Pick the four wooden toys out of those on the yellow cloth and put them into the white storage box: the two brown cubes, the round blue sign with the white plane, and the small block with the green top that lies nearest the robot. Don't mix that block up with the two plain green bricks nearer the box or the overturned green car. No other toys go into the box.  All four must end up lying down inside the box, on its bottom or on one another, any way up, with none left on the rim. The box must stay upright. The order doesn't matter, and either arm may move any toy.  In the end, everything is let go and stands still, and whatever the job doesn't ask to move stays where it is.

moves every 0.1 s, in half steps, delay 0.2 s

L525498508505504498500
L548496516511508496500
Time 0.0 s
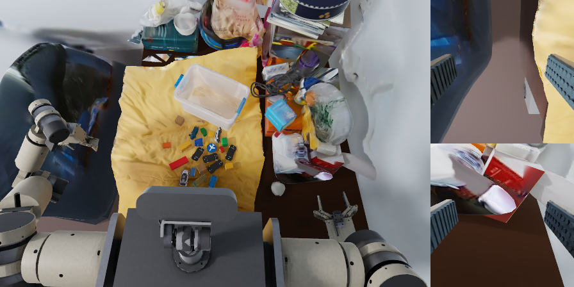C570 R601758294501537593595469511077e579704164 L377761333499600498600501495076e353723295

L579494525516514494500e510490516
L604492533520518494500e515486520
L613492537525520494500
L623490539527522491500
L628490539527522491500
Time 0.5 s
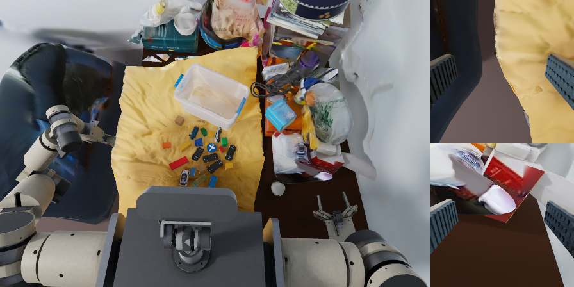C570 R601758294501537593595469511077e579704164 L399760341505599515598498482076e359723299

L629490540526522492500
L630490538526522492500
L628490539527522491500
L618490537526522492500
L610490533523520493500e571520490
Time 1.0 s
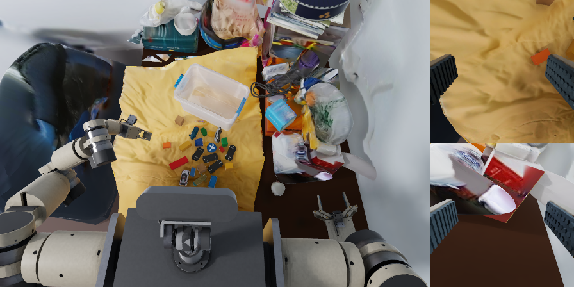C570 R601758294501537593595469511077e579704164 L435757352519591537592497461076e374725302

L585494526518514495500e569524482
L566498516511510496500
L532498507505506498500
L505498503e510506494
Le508506493
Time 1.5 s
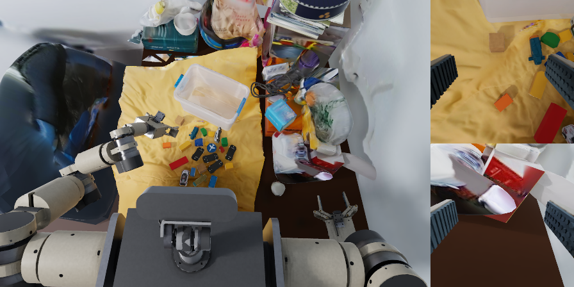C570 R601758294501537593595469511077e579704164 L455755358528584547586500449076e386727301

hold
hold
hold
L505520513500500500464
L508538526500498500464
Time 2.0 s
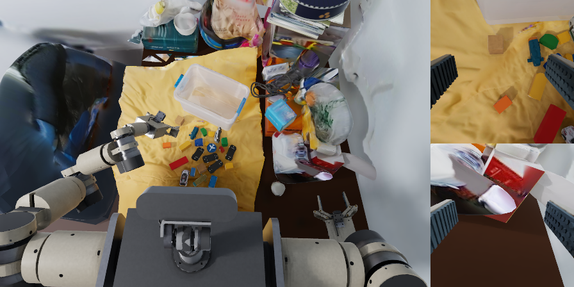C570 R601758294501537593595469511077e579704164 L455756359528584547586500449072e388729299

L510556540499498502472e521520479
L513570551499498502490e529522476
L516568541
L515560534
L512546526
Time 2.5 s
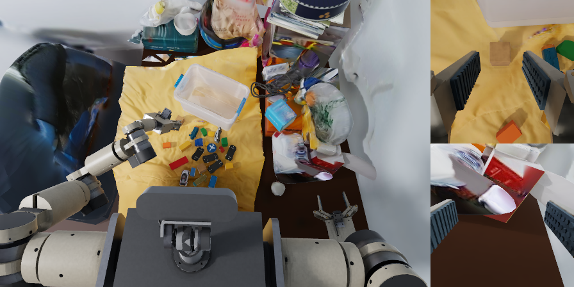C570 R601758294501537593595469511077e579704164 L459772370527584547587500451040e392732296

L510536520e521508488
L506524514e521508488
L505518507
L503508504500500500477
L502502501500500500477
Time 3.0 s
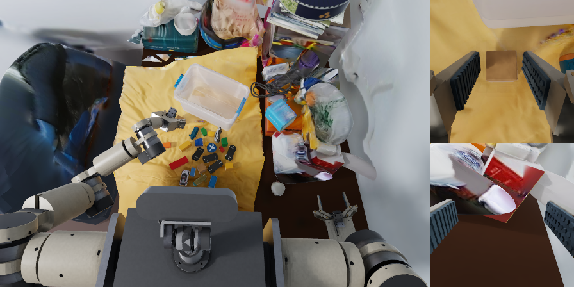C570 R601758294501537593595469511077e579704164 L461779374526584547587500451040e395732295

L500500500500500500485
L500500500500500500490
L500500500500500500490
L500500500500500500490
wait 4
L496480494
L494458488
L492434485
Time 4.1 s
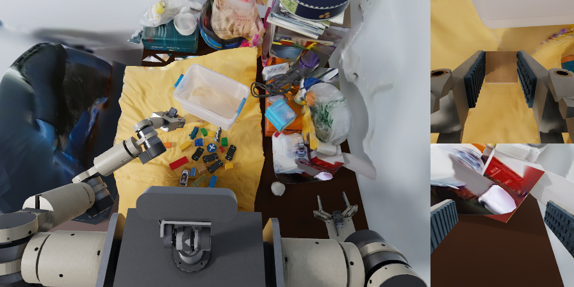C570 R601758294501537593595469511077e579704164 L460776373526584547587500451028e395731296

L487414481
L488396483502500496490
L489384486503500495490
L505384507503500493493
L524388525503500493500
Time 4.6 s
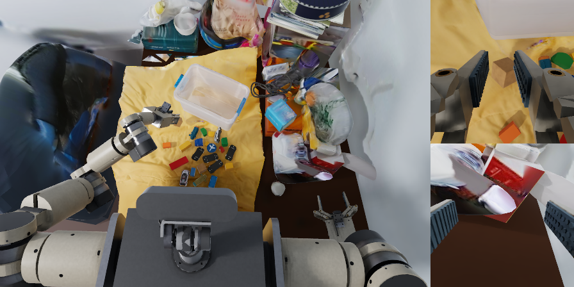C570 R601758294501537593595469511077e579704164 L457753369528584548587499451019e396726300

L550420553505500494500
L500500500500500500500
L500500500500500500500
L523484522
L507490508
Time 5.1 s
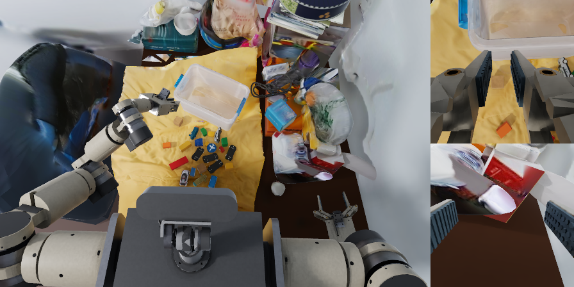C570 R601758294501537593595469511077e579704164 L462739374531581549587497451018e400718305

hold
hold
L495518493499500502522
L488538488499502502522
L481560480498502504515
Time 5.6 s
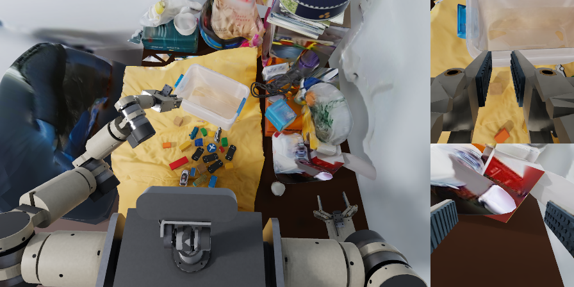C570 R601758294501537593595469511077e579704164 L463739375531581549587497450024e399718305

L475576473497502505500e459546478
L474582472496504503500e458548473
L472584471497504505500
L478566476
L485548481
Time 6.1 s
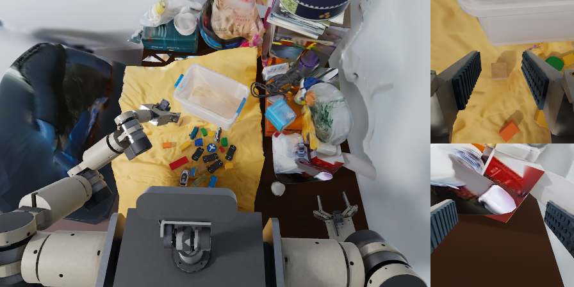C570 R601758294501537593595469511077e579704164 L457759368529583547585500448039e392728299

L491524491
L497506496
Le510502498
hold
hold
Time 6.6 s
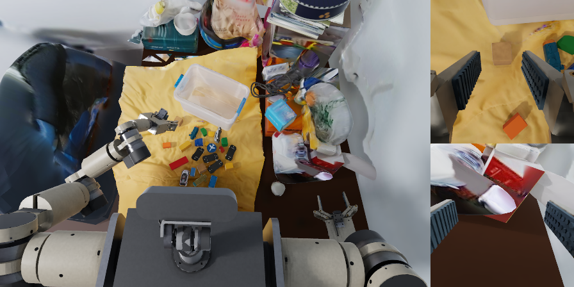C570 R601758294501537593595469511077e579704164 L454765366529583547585500448039e389733295

hold
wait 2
L509518509497494501500
L515536519497488501500
L516544523500492500500
L516550523499496502500
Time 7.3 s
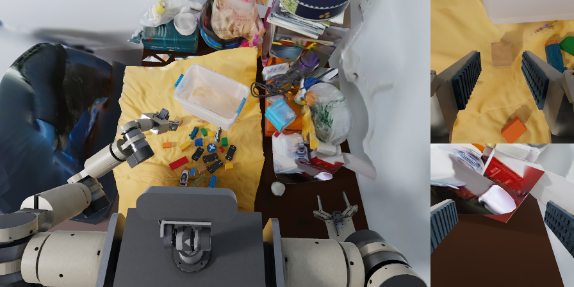C570 R601758294501537593595469511077e579704164 L456769368526584547588500452039e392733295

L511542519
L510530516
L506520512
L503514508
L502508505500500500478
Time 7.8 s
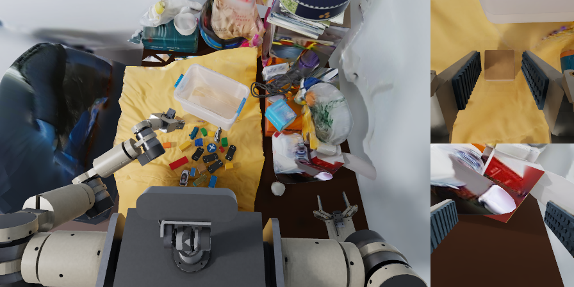C570 R601758294501537593595469511077e579704164 L459779373525584548588500453039e395733294

L501502503500500500478
L500500500500500500485
L500498500500500500489
L500500500500500500489
L500500500500500500489
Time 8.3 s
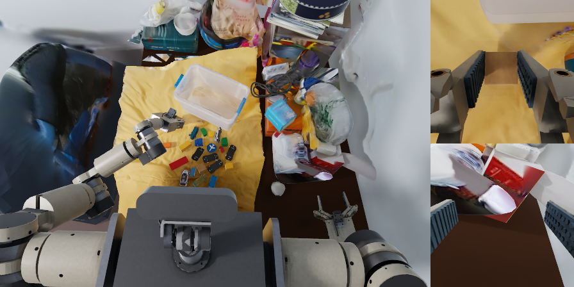C570 R601758294501537593595469511077e579704164 L460780374525584548589500454029e395733295

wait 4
L496480494
L494460488
L494436486
L491418482
L496400489502502496490
L499386497503502495490
L513386515505500494490
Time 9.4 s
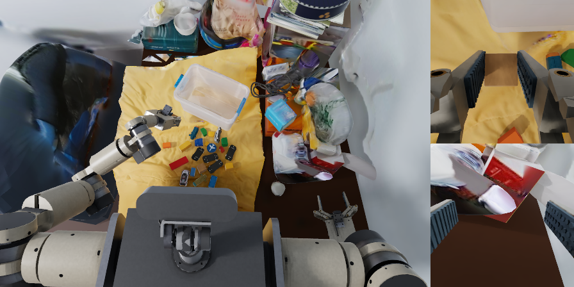C570 R601758294501537593595469511077e579704164 L458761370526584547588499453029e396728298

L530392530505502494490
L550420553505502494490
L569446573506502492490e525424536
L568476571505502494490e520432527
L561494567504500495490
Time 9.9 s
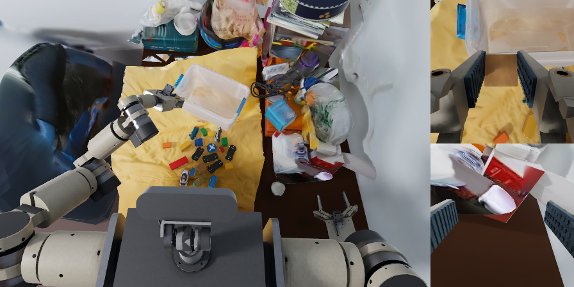C570 R601758294501537593595469511077e579704164 L468737381532580550587496451029e403713307

L549502550503500495490
L535500537
L517500519
L505498504e495490506
Le491498505
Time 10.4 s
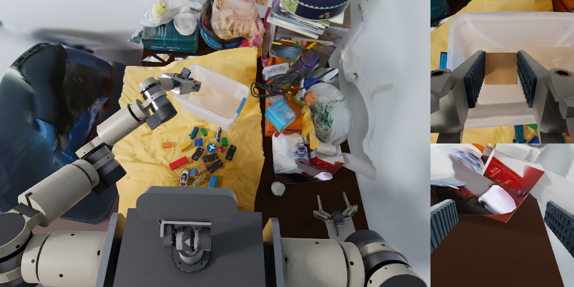C570 R601758294501537593595469511077e579704164 L480737393535578552587494451029e409701310

hold
hold
hold
hold
hold
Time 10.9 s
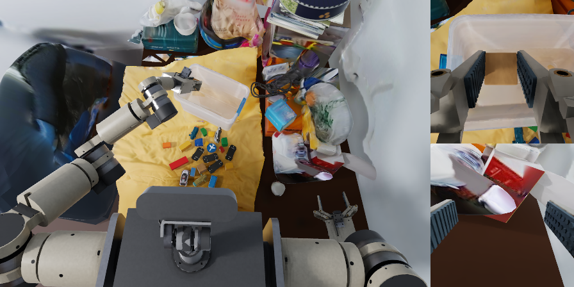C570 R601758294501537593595469511077e579704164 L480737393535578552587494451029e409701310

L503522504
L506546510
L510570516502502501490
L513586519
L513592519
L514590518e520492496
L509572513e521484499
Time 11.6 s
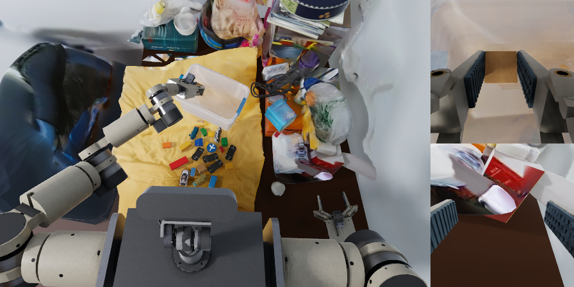C570 R601758294501537593595469511077e579704164 L483756398535577553587495450029e412702308

L505554513
L505538509
L502526505
L504512502500500500514
L503500499500500500512
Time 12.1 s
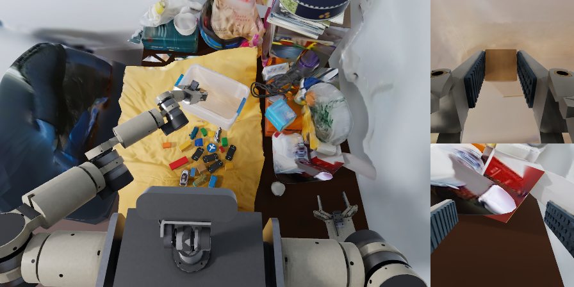C570 R601758294501537593595469511077e579704164 L484770401535577553587495450029e418698307

L500498500500500500509
hold
hold
hold
L496476494
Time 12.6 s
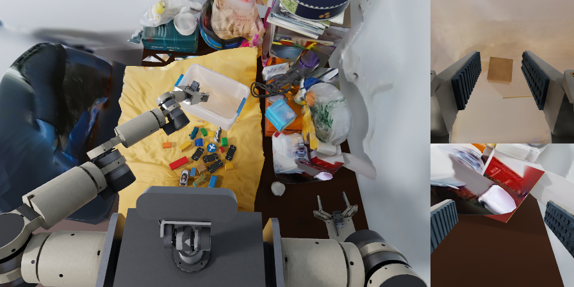C570 R601758294501537593595469511077e579704164 L485770401535577553586495450039e418697307

L493452488
L486428482
L484404477
L483396461500504500500
L482394445500506500500
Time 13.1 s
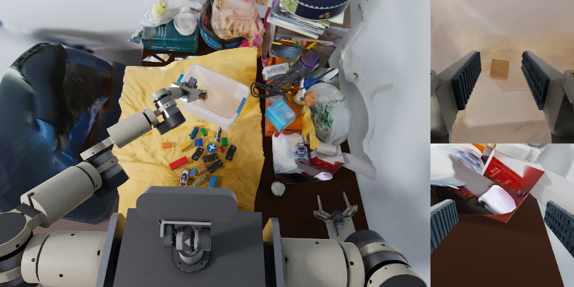C570 R601758294501537593595469511077e579704164 L482751395535578552586495450039e409705309

L489436412501516503500
L497478383500528504500
L499514373497530505500
L499534373499530506500
L499546377499528506500
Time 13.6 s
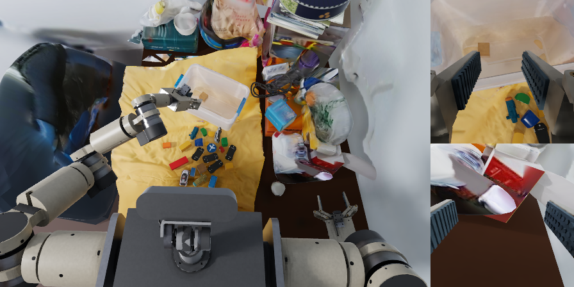C570 R601758294501537593595469511077e579704164 L480741370541579545576497435039e400713307

L499554382497528505500e493576450
L500558380497528505500e501582438
L503560379498528504500
L500556389498526504500
L497552396497524505500e508560433
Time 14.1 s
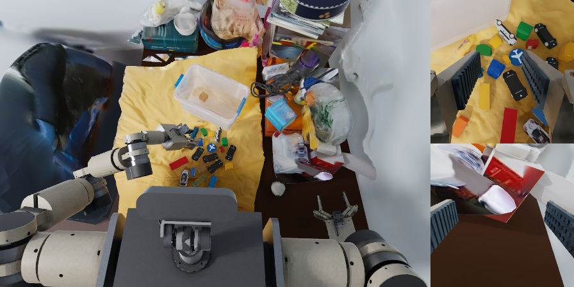C570 R601758294501537593595469511077e579704164 L480756337548582532556500417039e397731295

L498540421498518504500e529560421
L504528442497512501500
L502514468497506501500
L500504491e510508485
Le507504490
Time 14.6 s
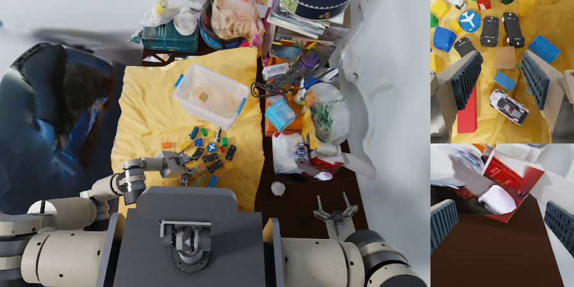C570 R601758294501537593595469511077e579704164 L480765319549584523543500410039e398742282

hold
hold
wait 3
L508516502502496501500
L517534506502492501500
L522544506
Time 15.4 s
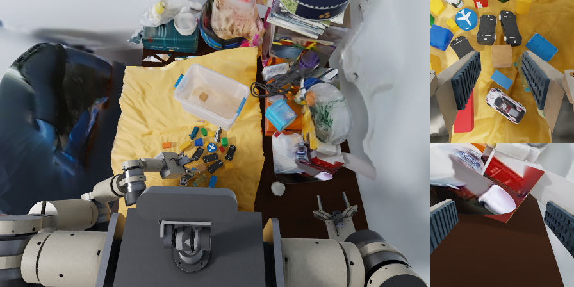C570 R601758294501537593595469511077e579704164 L480766319549584525545501410039e400744279

L524548509e521516461
L518538509e526514459
L516528503
L511518505
L506512505
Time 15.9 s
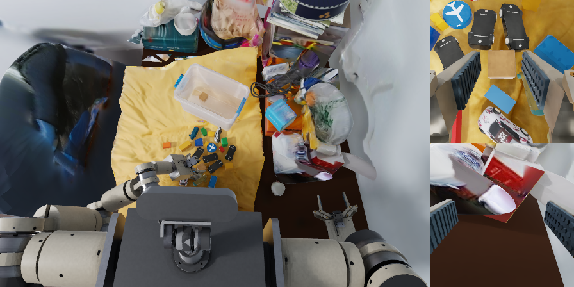C570 R601758294501537593595469511077e579704164 L486777321548584526546500411039e404747272

L504506502500498500478e517504479
L500502500500498500478e518504476
L501502498498500499485
L500500500500500500490
L500500500500500500490
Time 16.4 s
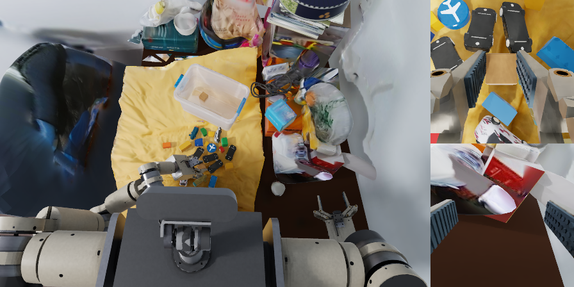C570 R601758294501537593595469511077e579704164 L486778322548584526547500412028e406747269

L501500498500500500490
hold
hold
hold
L500476500
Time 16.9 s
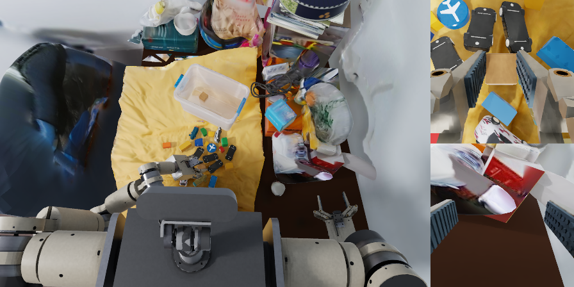C570 R601758294501537593595469511077e579704164 L486777322548584526547500412028e408746271

L500454500
L503428517501496498490
L502410532499492497490
L503410563501486494490
L504414589502482492490
L502416597501480494490e504434584
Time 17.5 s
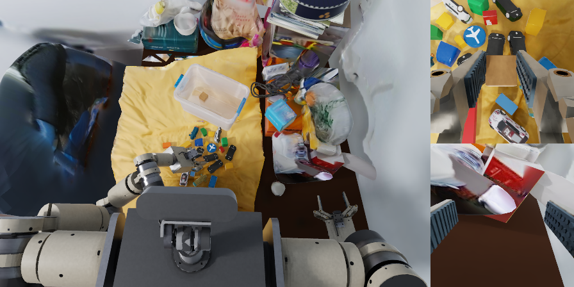C570 R601758294501537593595469511077e579704164 L487759329548583529553499415028e413738279

L502416597501480494490e490428590
L499424608501478494490
L500434611502476492490
L501454614502474492490e483432558
L502466621500474491490e475426561
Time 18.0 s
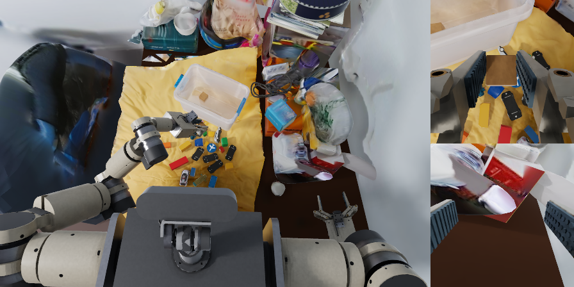C570 R601758294501537593595469511077e579704164 L487739357546580538569495428028e416721296

L495482615501476494490
L499494604501476494490
L499502580500482496490e488446530
L499500557500488496490e482452529
L493500532500494500490
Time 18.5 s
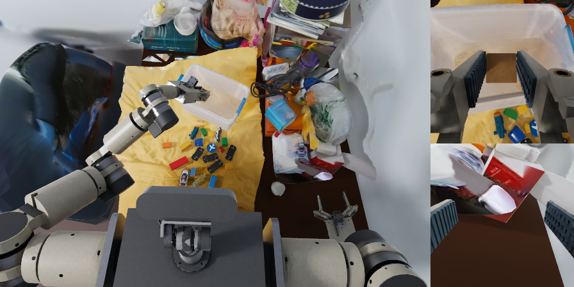C570 R601758294501537593595469511077e579704164 L488735387543576548583488445028e414705306

L497500505
hold
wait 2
L504522506
L508544511
L512568512
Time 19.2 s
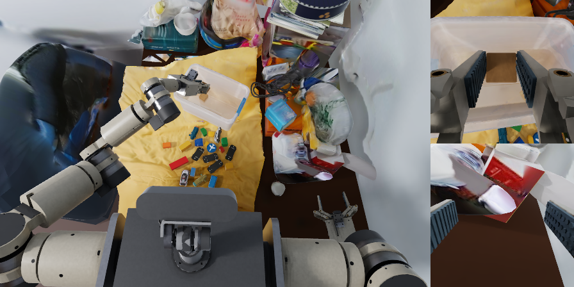C570 R601758294501537593595469511077e579704164 L488739390542576549584488447028e413702308

L515588514501500498490e496514498
L515590514e498506499
L512590517
L512572512
L507556508
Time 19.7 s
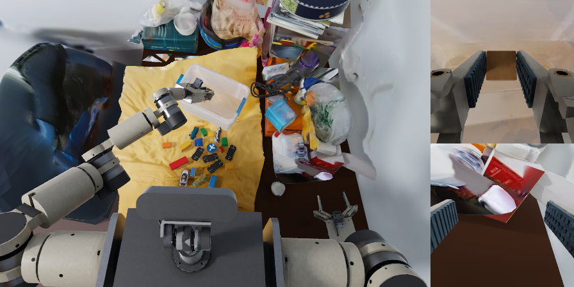C570 R601758294501537593595469511077e579704164 L492761395543576549584488447028e415702307

L506538505
L505524504
L503512504502500501517
L499500502501500503517
L501500498500500500513e504490502
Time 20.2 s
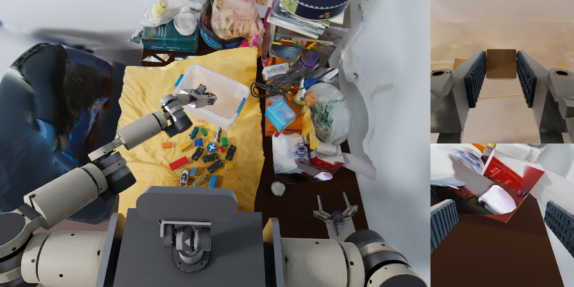C570 R601758294501537593595469511077e579704164 L494769396543576550584488446031e420698306

hold
Le507492499
Le510490498
Le508490497
Le507490499
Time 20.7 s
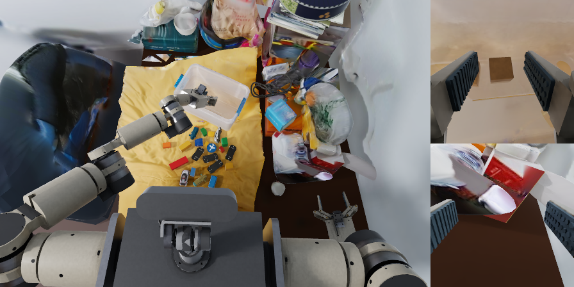C570 R601758294501537593595469511077e579704164 L494769396542576550584488446044e419698306

Le507490499
Le510490498
Le510490498
Le510490498
Le510490498
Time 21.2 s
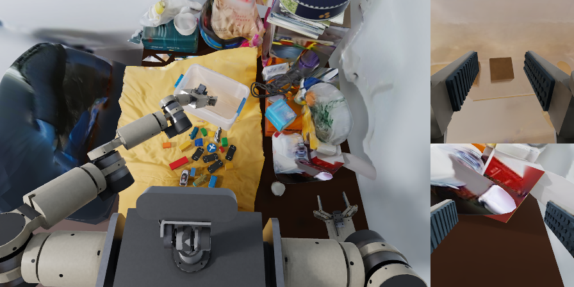C570 R601758294501537593595469511077e579704164 L494769396542576550584488446044e417700307

L495478496e482514505
L491456491e465526508
L485432486
L481412480
L482404463498504504500
L483404447497508505500
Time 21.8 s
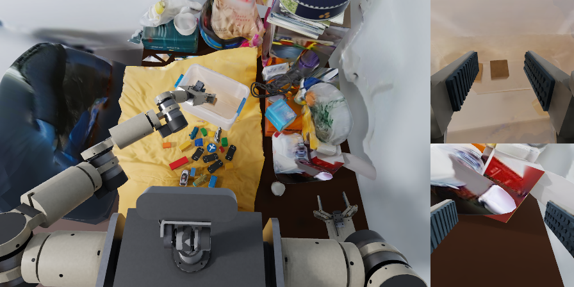C570 R601758294501537593595469511077e579704164 L490752391542576549583489446044e411703309

L497432419496520509500e490504502
L502464390494528517500e505510494
L512500384493532519500
L512526384490534520500
L510556396490532520500
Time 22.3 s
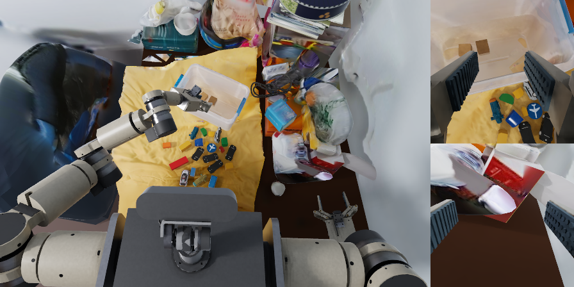C570 R601758294501537593595469511077e579704164 L489741367540584537572495431044e408705309

L509578409493530519500e519546474
L505588429493524514500e517552468
L507590448493520510500
L503572466496514509500
L501554476497510507500
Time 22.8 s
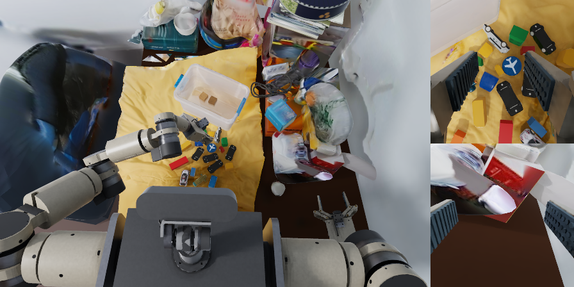C570 R601758294501537593595469511077e579704164 L492761345534592520552499415044e411712305

L502526487e510518485
L501506498e508512488
hold
hold
hold
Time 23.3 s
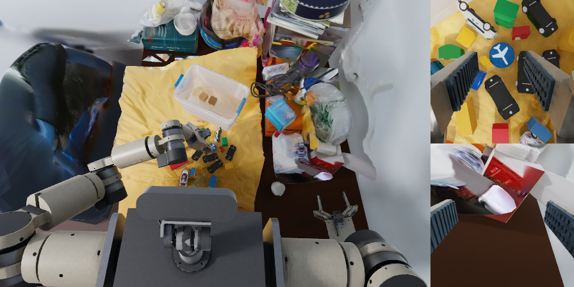C570 R601758294501537593595469511077e579704164 L492768342532593517549500413044e413717301

L509518504503492499500
L518538509503484499500
L519550507500486500500
L520556510500492500500e526516473
L516546508e525514476
L514536502
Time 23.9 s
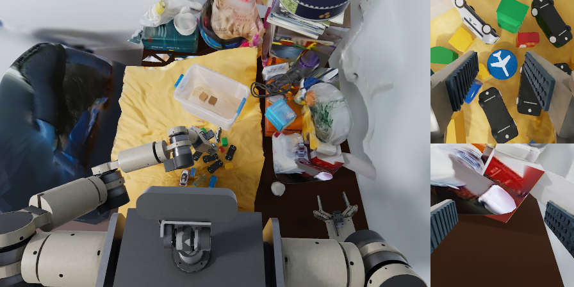C570 R601758294501537593595469511077e579704164 L496779345531593522557501418044e416719298

L507524503
L505516504
L500508500
L495502497
L496500498500500500484
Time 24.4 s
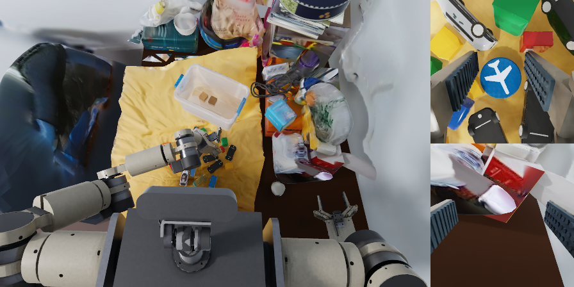C570 R601758294501537593595469511077e579704164 L498784346531593522557501418044e419720295

L498500499500500500484e504508491
L500500500500500500488e504506491
L501500498498500499491
L500500500500500500491
L500500500500500500491
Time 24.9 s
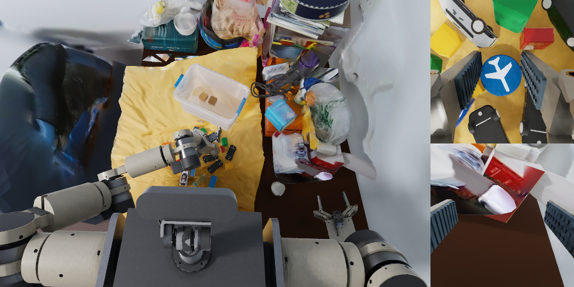C570 R601758294501537593595469511077e579704164 L498784345531593521557500418037e419721295

hold
hold
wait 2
L492478494
L485454490
L479426499501496498490
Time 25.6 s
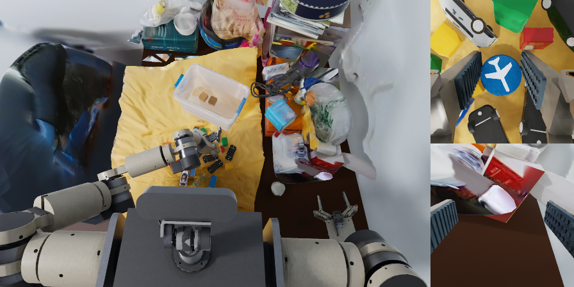C570 R601758294501537593595469511077e579704164 L497782345531593521557500417037e418721295

L474404508504494497490
L478394536506490492490
L484390561508484488490
L481394577511480487490
L478404587511478486490e476446541
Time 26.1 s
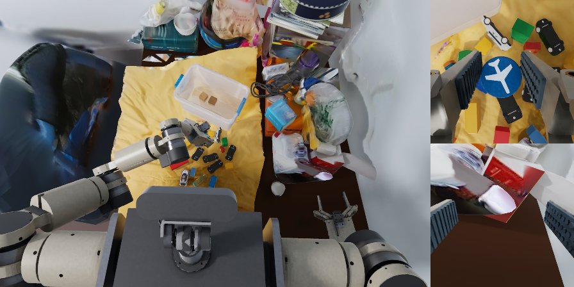C570 R601758294501537593595469511077e579704164 L491757351533590527563500422036e415716300

L473426602512474484490e465454541
L468444618515470483490
L468472611514472485490
L470492608514474485490
L475502584511478487490
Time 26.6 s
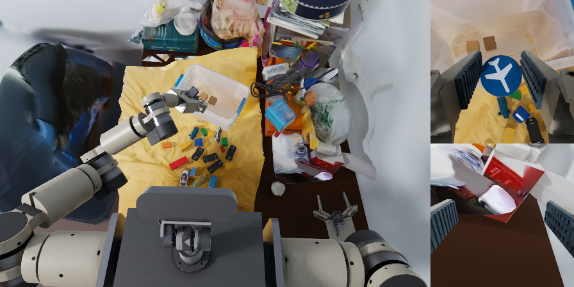C570 R601758294501537593595469511077e579704164 L484739380538580547580498440037e409707308

L480504559507484490490e479490512
L491502529503492495490e483488512
L495500506
hold
hold
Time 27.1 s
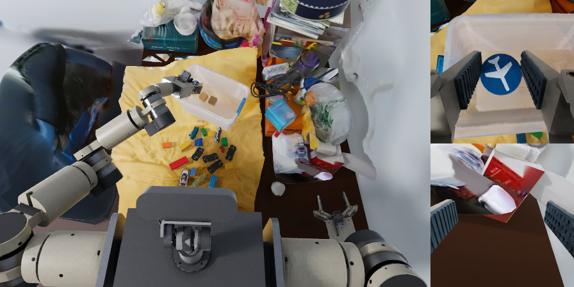C570 R601758294501537593595469511077e579704164 L480739393537574556587495450037e406706309

L505522507
L509542513
L511564519
L516582523
L517586524
L516584523497500501490e532474498
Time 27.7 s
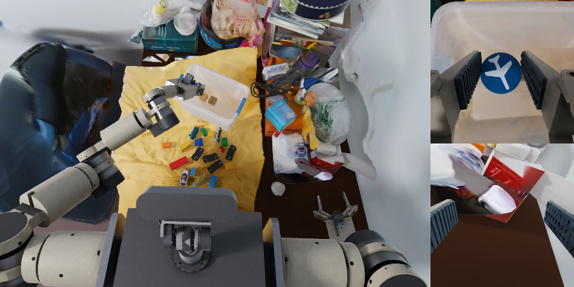C570 R601758294501537593595469511077e579704164 L483754398537574557587494450037e410706308

L513566519e533466500
L509548518
L506534510
L504522506
L503510504500500500514
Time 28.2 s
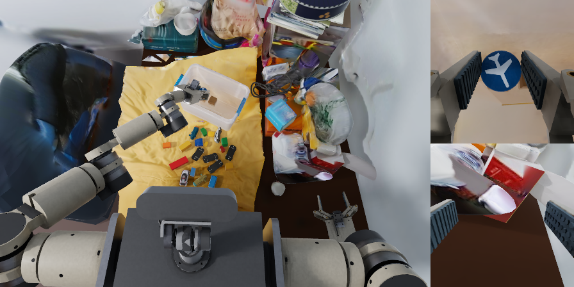C570 R601758294501537593595469511077e579704164 L486769403537574556587494450037e417700307

L499500502501500503508
L499500502499500502505
hold
hold
hold
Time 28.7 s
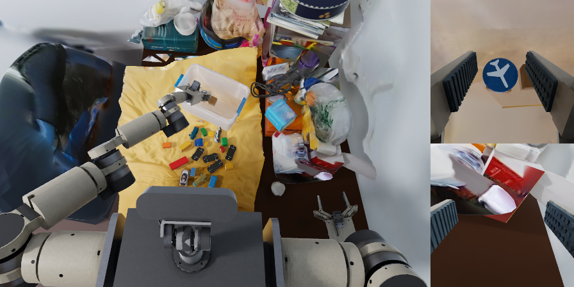C570 R601758294501537593595469511077e579704164 L486770403537574556587494450045e421695307

hold
hold
L496476494
L492452485
L484428477
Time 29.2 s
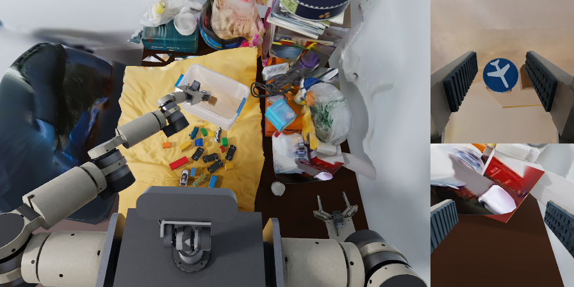C570 R601758294501537593595469511077e579704164 L486767402536575556587495450045e417697307

L479406470
L477400456502508501500e453526506
L475398441502516501500e458522504
L481434415501536503491
L485468393501554507491
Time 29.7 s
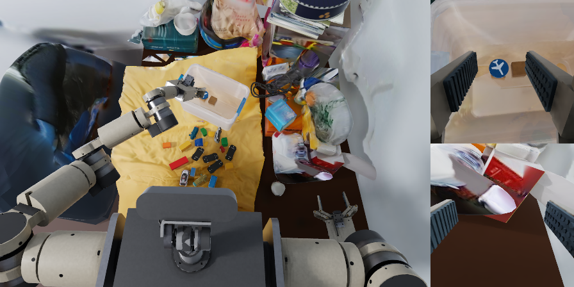C570 R601758294501537593595469511077e579704164 L480743391539575554583496445045e401707310

L481498391500558509494
L484514390501562507500e451536487
L484526390501562507500e463538484
L487534389500560509500
L485540388500560509500
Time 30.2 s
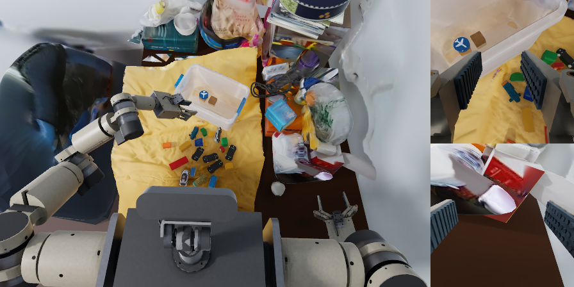C570 R601758294501537593595469511077e579704164 L476742361557578526540501408037e386713310

L485546388500562509500
L485550388500562509500
L485550388500560509500e501526485
L484550390501560507500e515530483
L488548387499562506500
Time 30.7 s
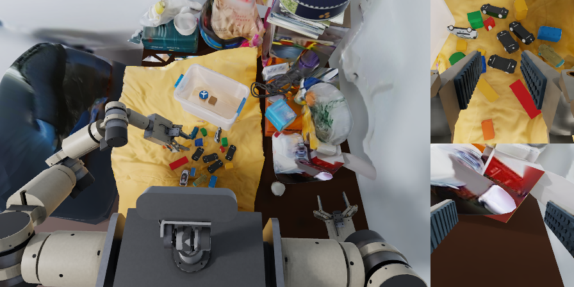C570 R601758294501537593595469511077e579704164 L472755330555583492481503402037e380718307

L486546396500558509500
L486542404500552509500
L491534427499540506500e538532476
L493524446500530504500e541538471
L501510470498514499500
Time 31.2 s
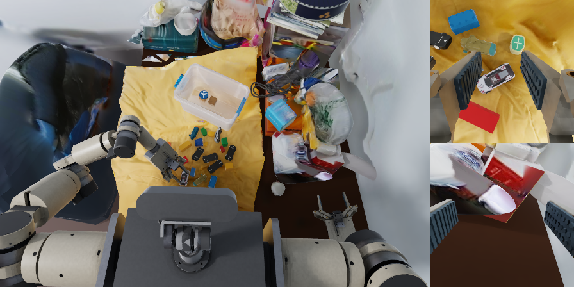C570 R601758294501537593595469511077e579704164 L468767303537587467433500426037e385723304

L501502494
hold
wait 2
L510518489500496500500
L518536482499490502500
L519548478499492502500e524546456
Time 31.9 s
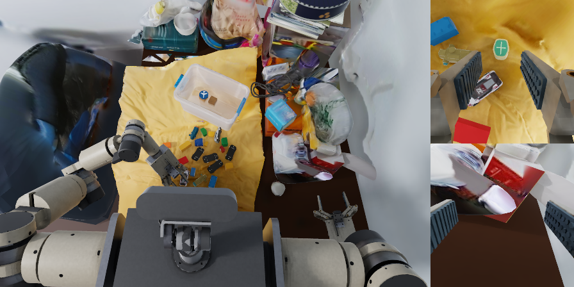C570 R601758294501537593595469511077e579704164 L470770299537587467433500426037e390729299

L522552477e532550447
L522540477
L515532483
L510524489e518522471
L506516492e522522468
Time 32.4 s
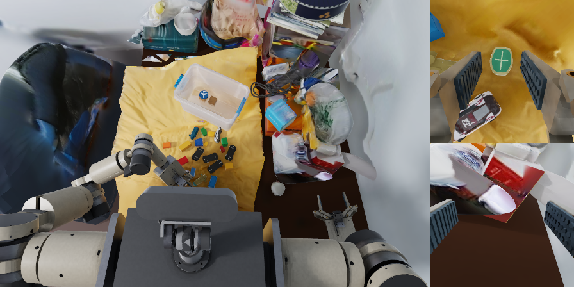C570 R601758294501537593595469511077e579704164 L474781295537587467434500425037e394736291

L505506494498498499476
L501502498500498500476
L500500500500500500485
L500500500500500500491
L500500500500500500491
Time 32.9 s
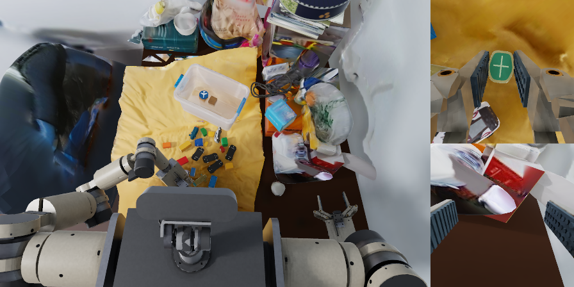C570 R601758294501537593595469511077e579704164 L475783294538587467435500424023e396739288

L500500500500500500491
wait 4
L492480507
L484460515
L481440535498492499490
L481426553499484497490
L501430580498464495490e502478523
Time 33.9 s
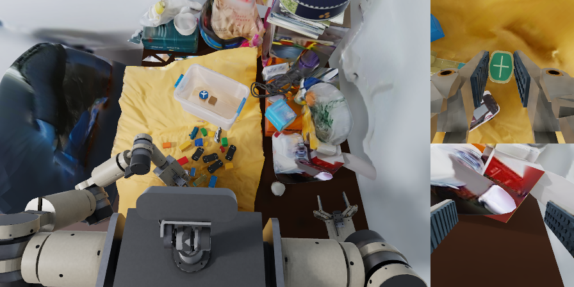C570 R601758294501537593595469511077e579704164 L471773299539586468438500422023e396736291

L519438603497446492490
L524440607498442490490
L523442609498442490490
L522442606495442491490e501472525
L523440609495442491490e502466528
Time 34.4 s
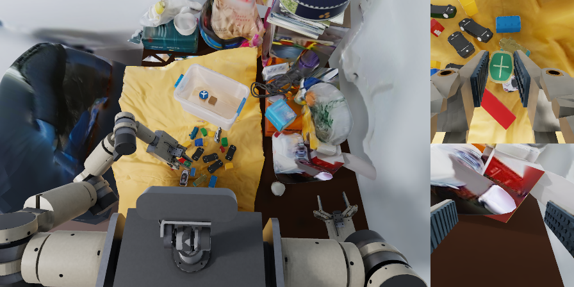C570 R601758294501537593595469511077e579704164 L476756327557582491485500401023e398729297

L519446609497444492490
L522448606497442492490
L524456607497442492490
L523464604497444492490e511464523
L521476603495444491490e506462525
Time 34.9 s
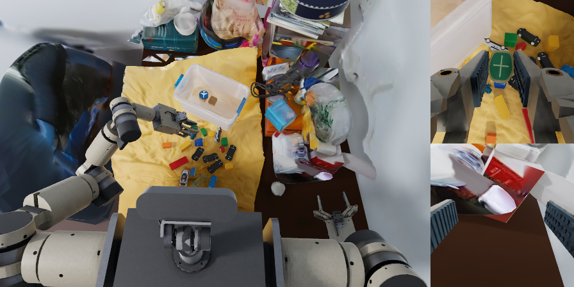C570 R601758294501537593595469511077e579704164 L482743355560578520535497407023e402722301

L517484608497442492490
L518492595497448492490
L520498587497454492490e525456517
L515500565498464495490e510456520
L505502549501474498490
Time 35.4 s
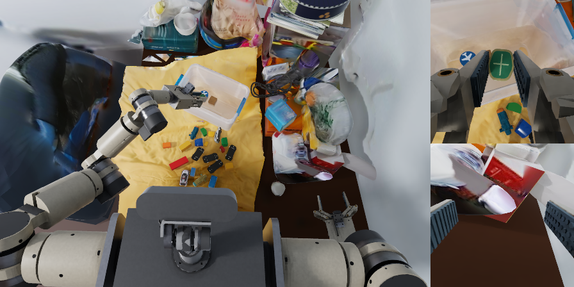C570 R601758294501537593595469511077e579704164 L488739383549574546577488437023e409713304

L504500524500488500490
L503500504
hold
hold
hold
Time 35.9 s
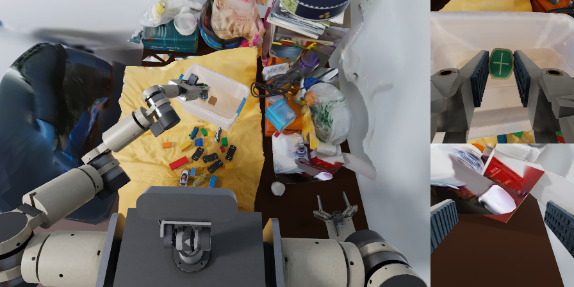C570 R601758294501537593595469511077e579704164 L488740389544574551583488446023e412707307

L505520504
L508538511
L515560516
L517576519e497492505
L517580519e501484507
L513578524
L513562515
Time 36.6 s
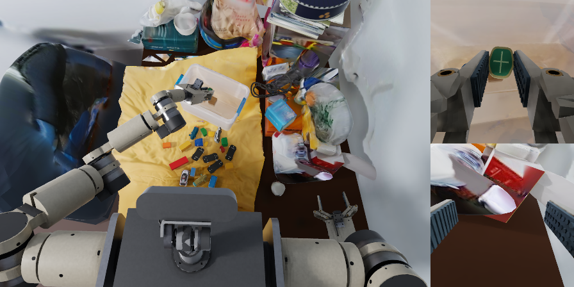C570 R601758294501537593595469511077e579704164 L493758394544574551583488446023e414705306

L508548511
L507534508
L506520505
L501508503500500500514
L498502504500500500512
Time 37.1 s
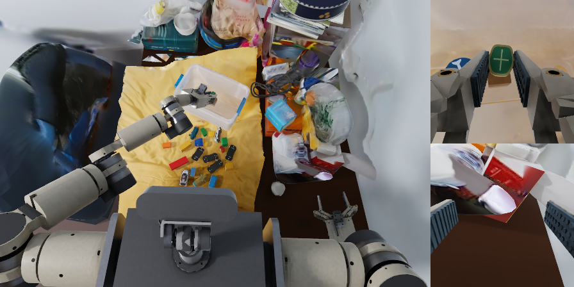C570 R601758294501537593595469511077e579704164 L495769396544574551583487446023e420700306

L500500500500500500509
hold
hold
hold
hold
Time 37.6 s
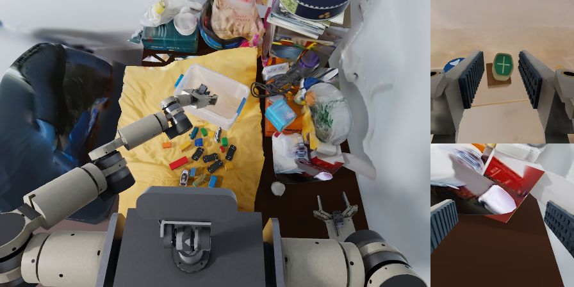C570 R601758294501537593595469511077e579704164 L495769397544574551583488446033e419699307

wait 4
L495480496
L491460491
L486440487
L483422481
L478410476
L475402473e475510506
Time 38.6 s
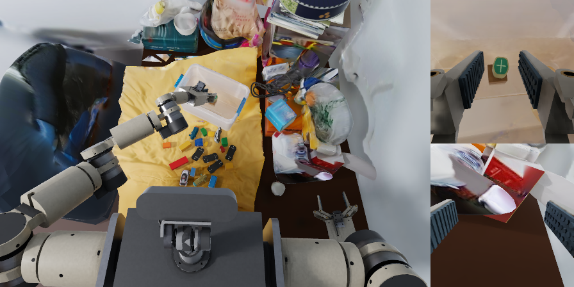C570 R601758294501537593595469511077e579704164 L492753392544574551583488446033e409704309

L461414457e470526499
L453428442
L445452438
L445472435
L457486451e478540485
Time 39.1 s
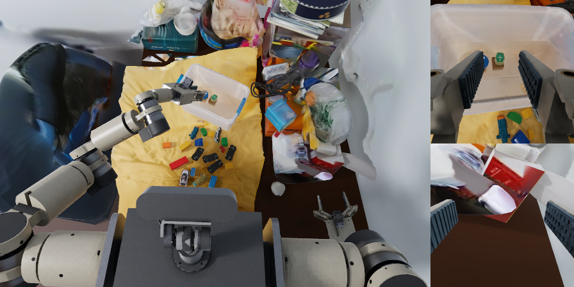C570 R601758294501537593595469511077e579704164 L481735380544574551583488446033e400709310

L469492463e493534483
L485496480
L497500496
hold
hold
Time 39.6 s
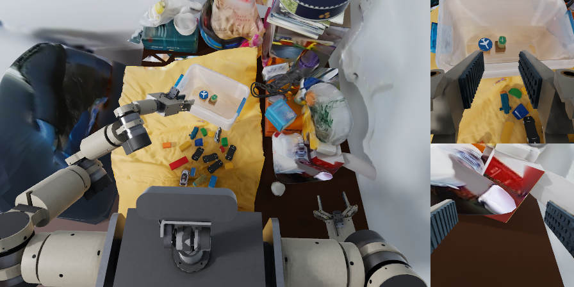C570 R601758294501537593595469511077e579704164 L474733372544574551583488446033e395715308

hold
hold
hold
hold
hold
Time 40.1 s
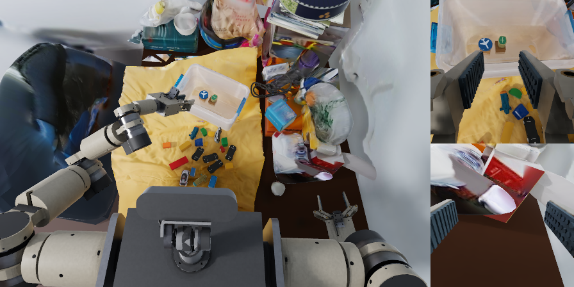C570 R601758294501537593595469511077e579704164 L474733372544574551583488446033e395715308

hold
hold
hold
hold
hold
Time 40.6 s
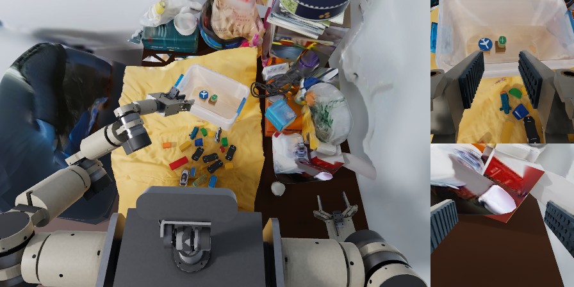C570 R601758294501537593595469511077e579704164 L474733372544574551583488446033e395715308

done
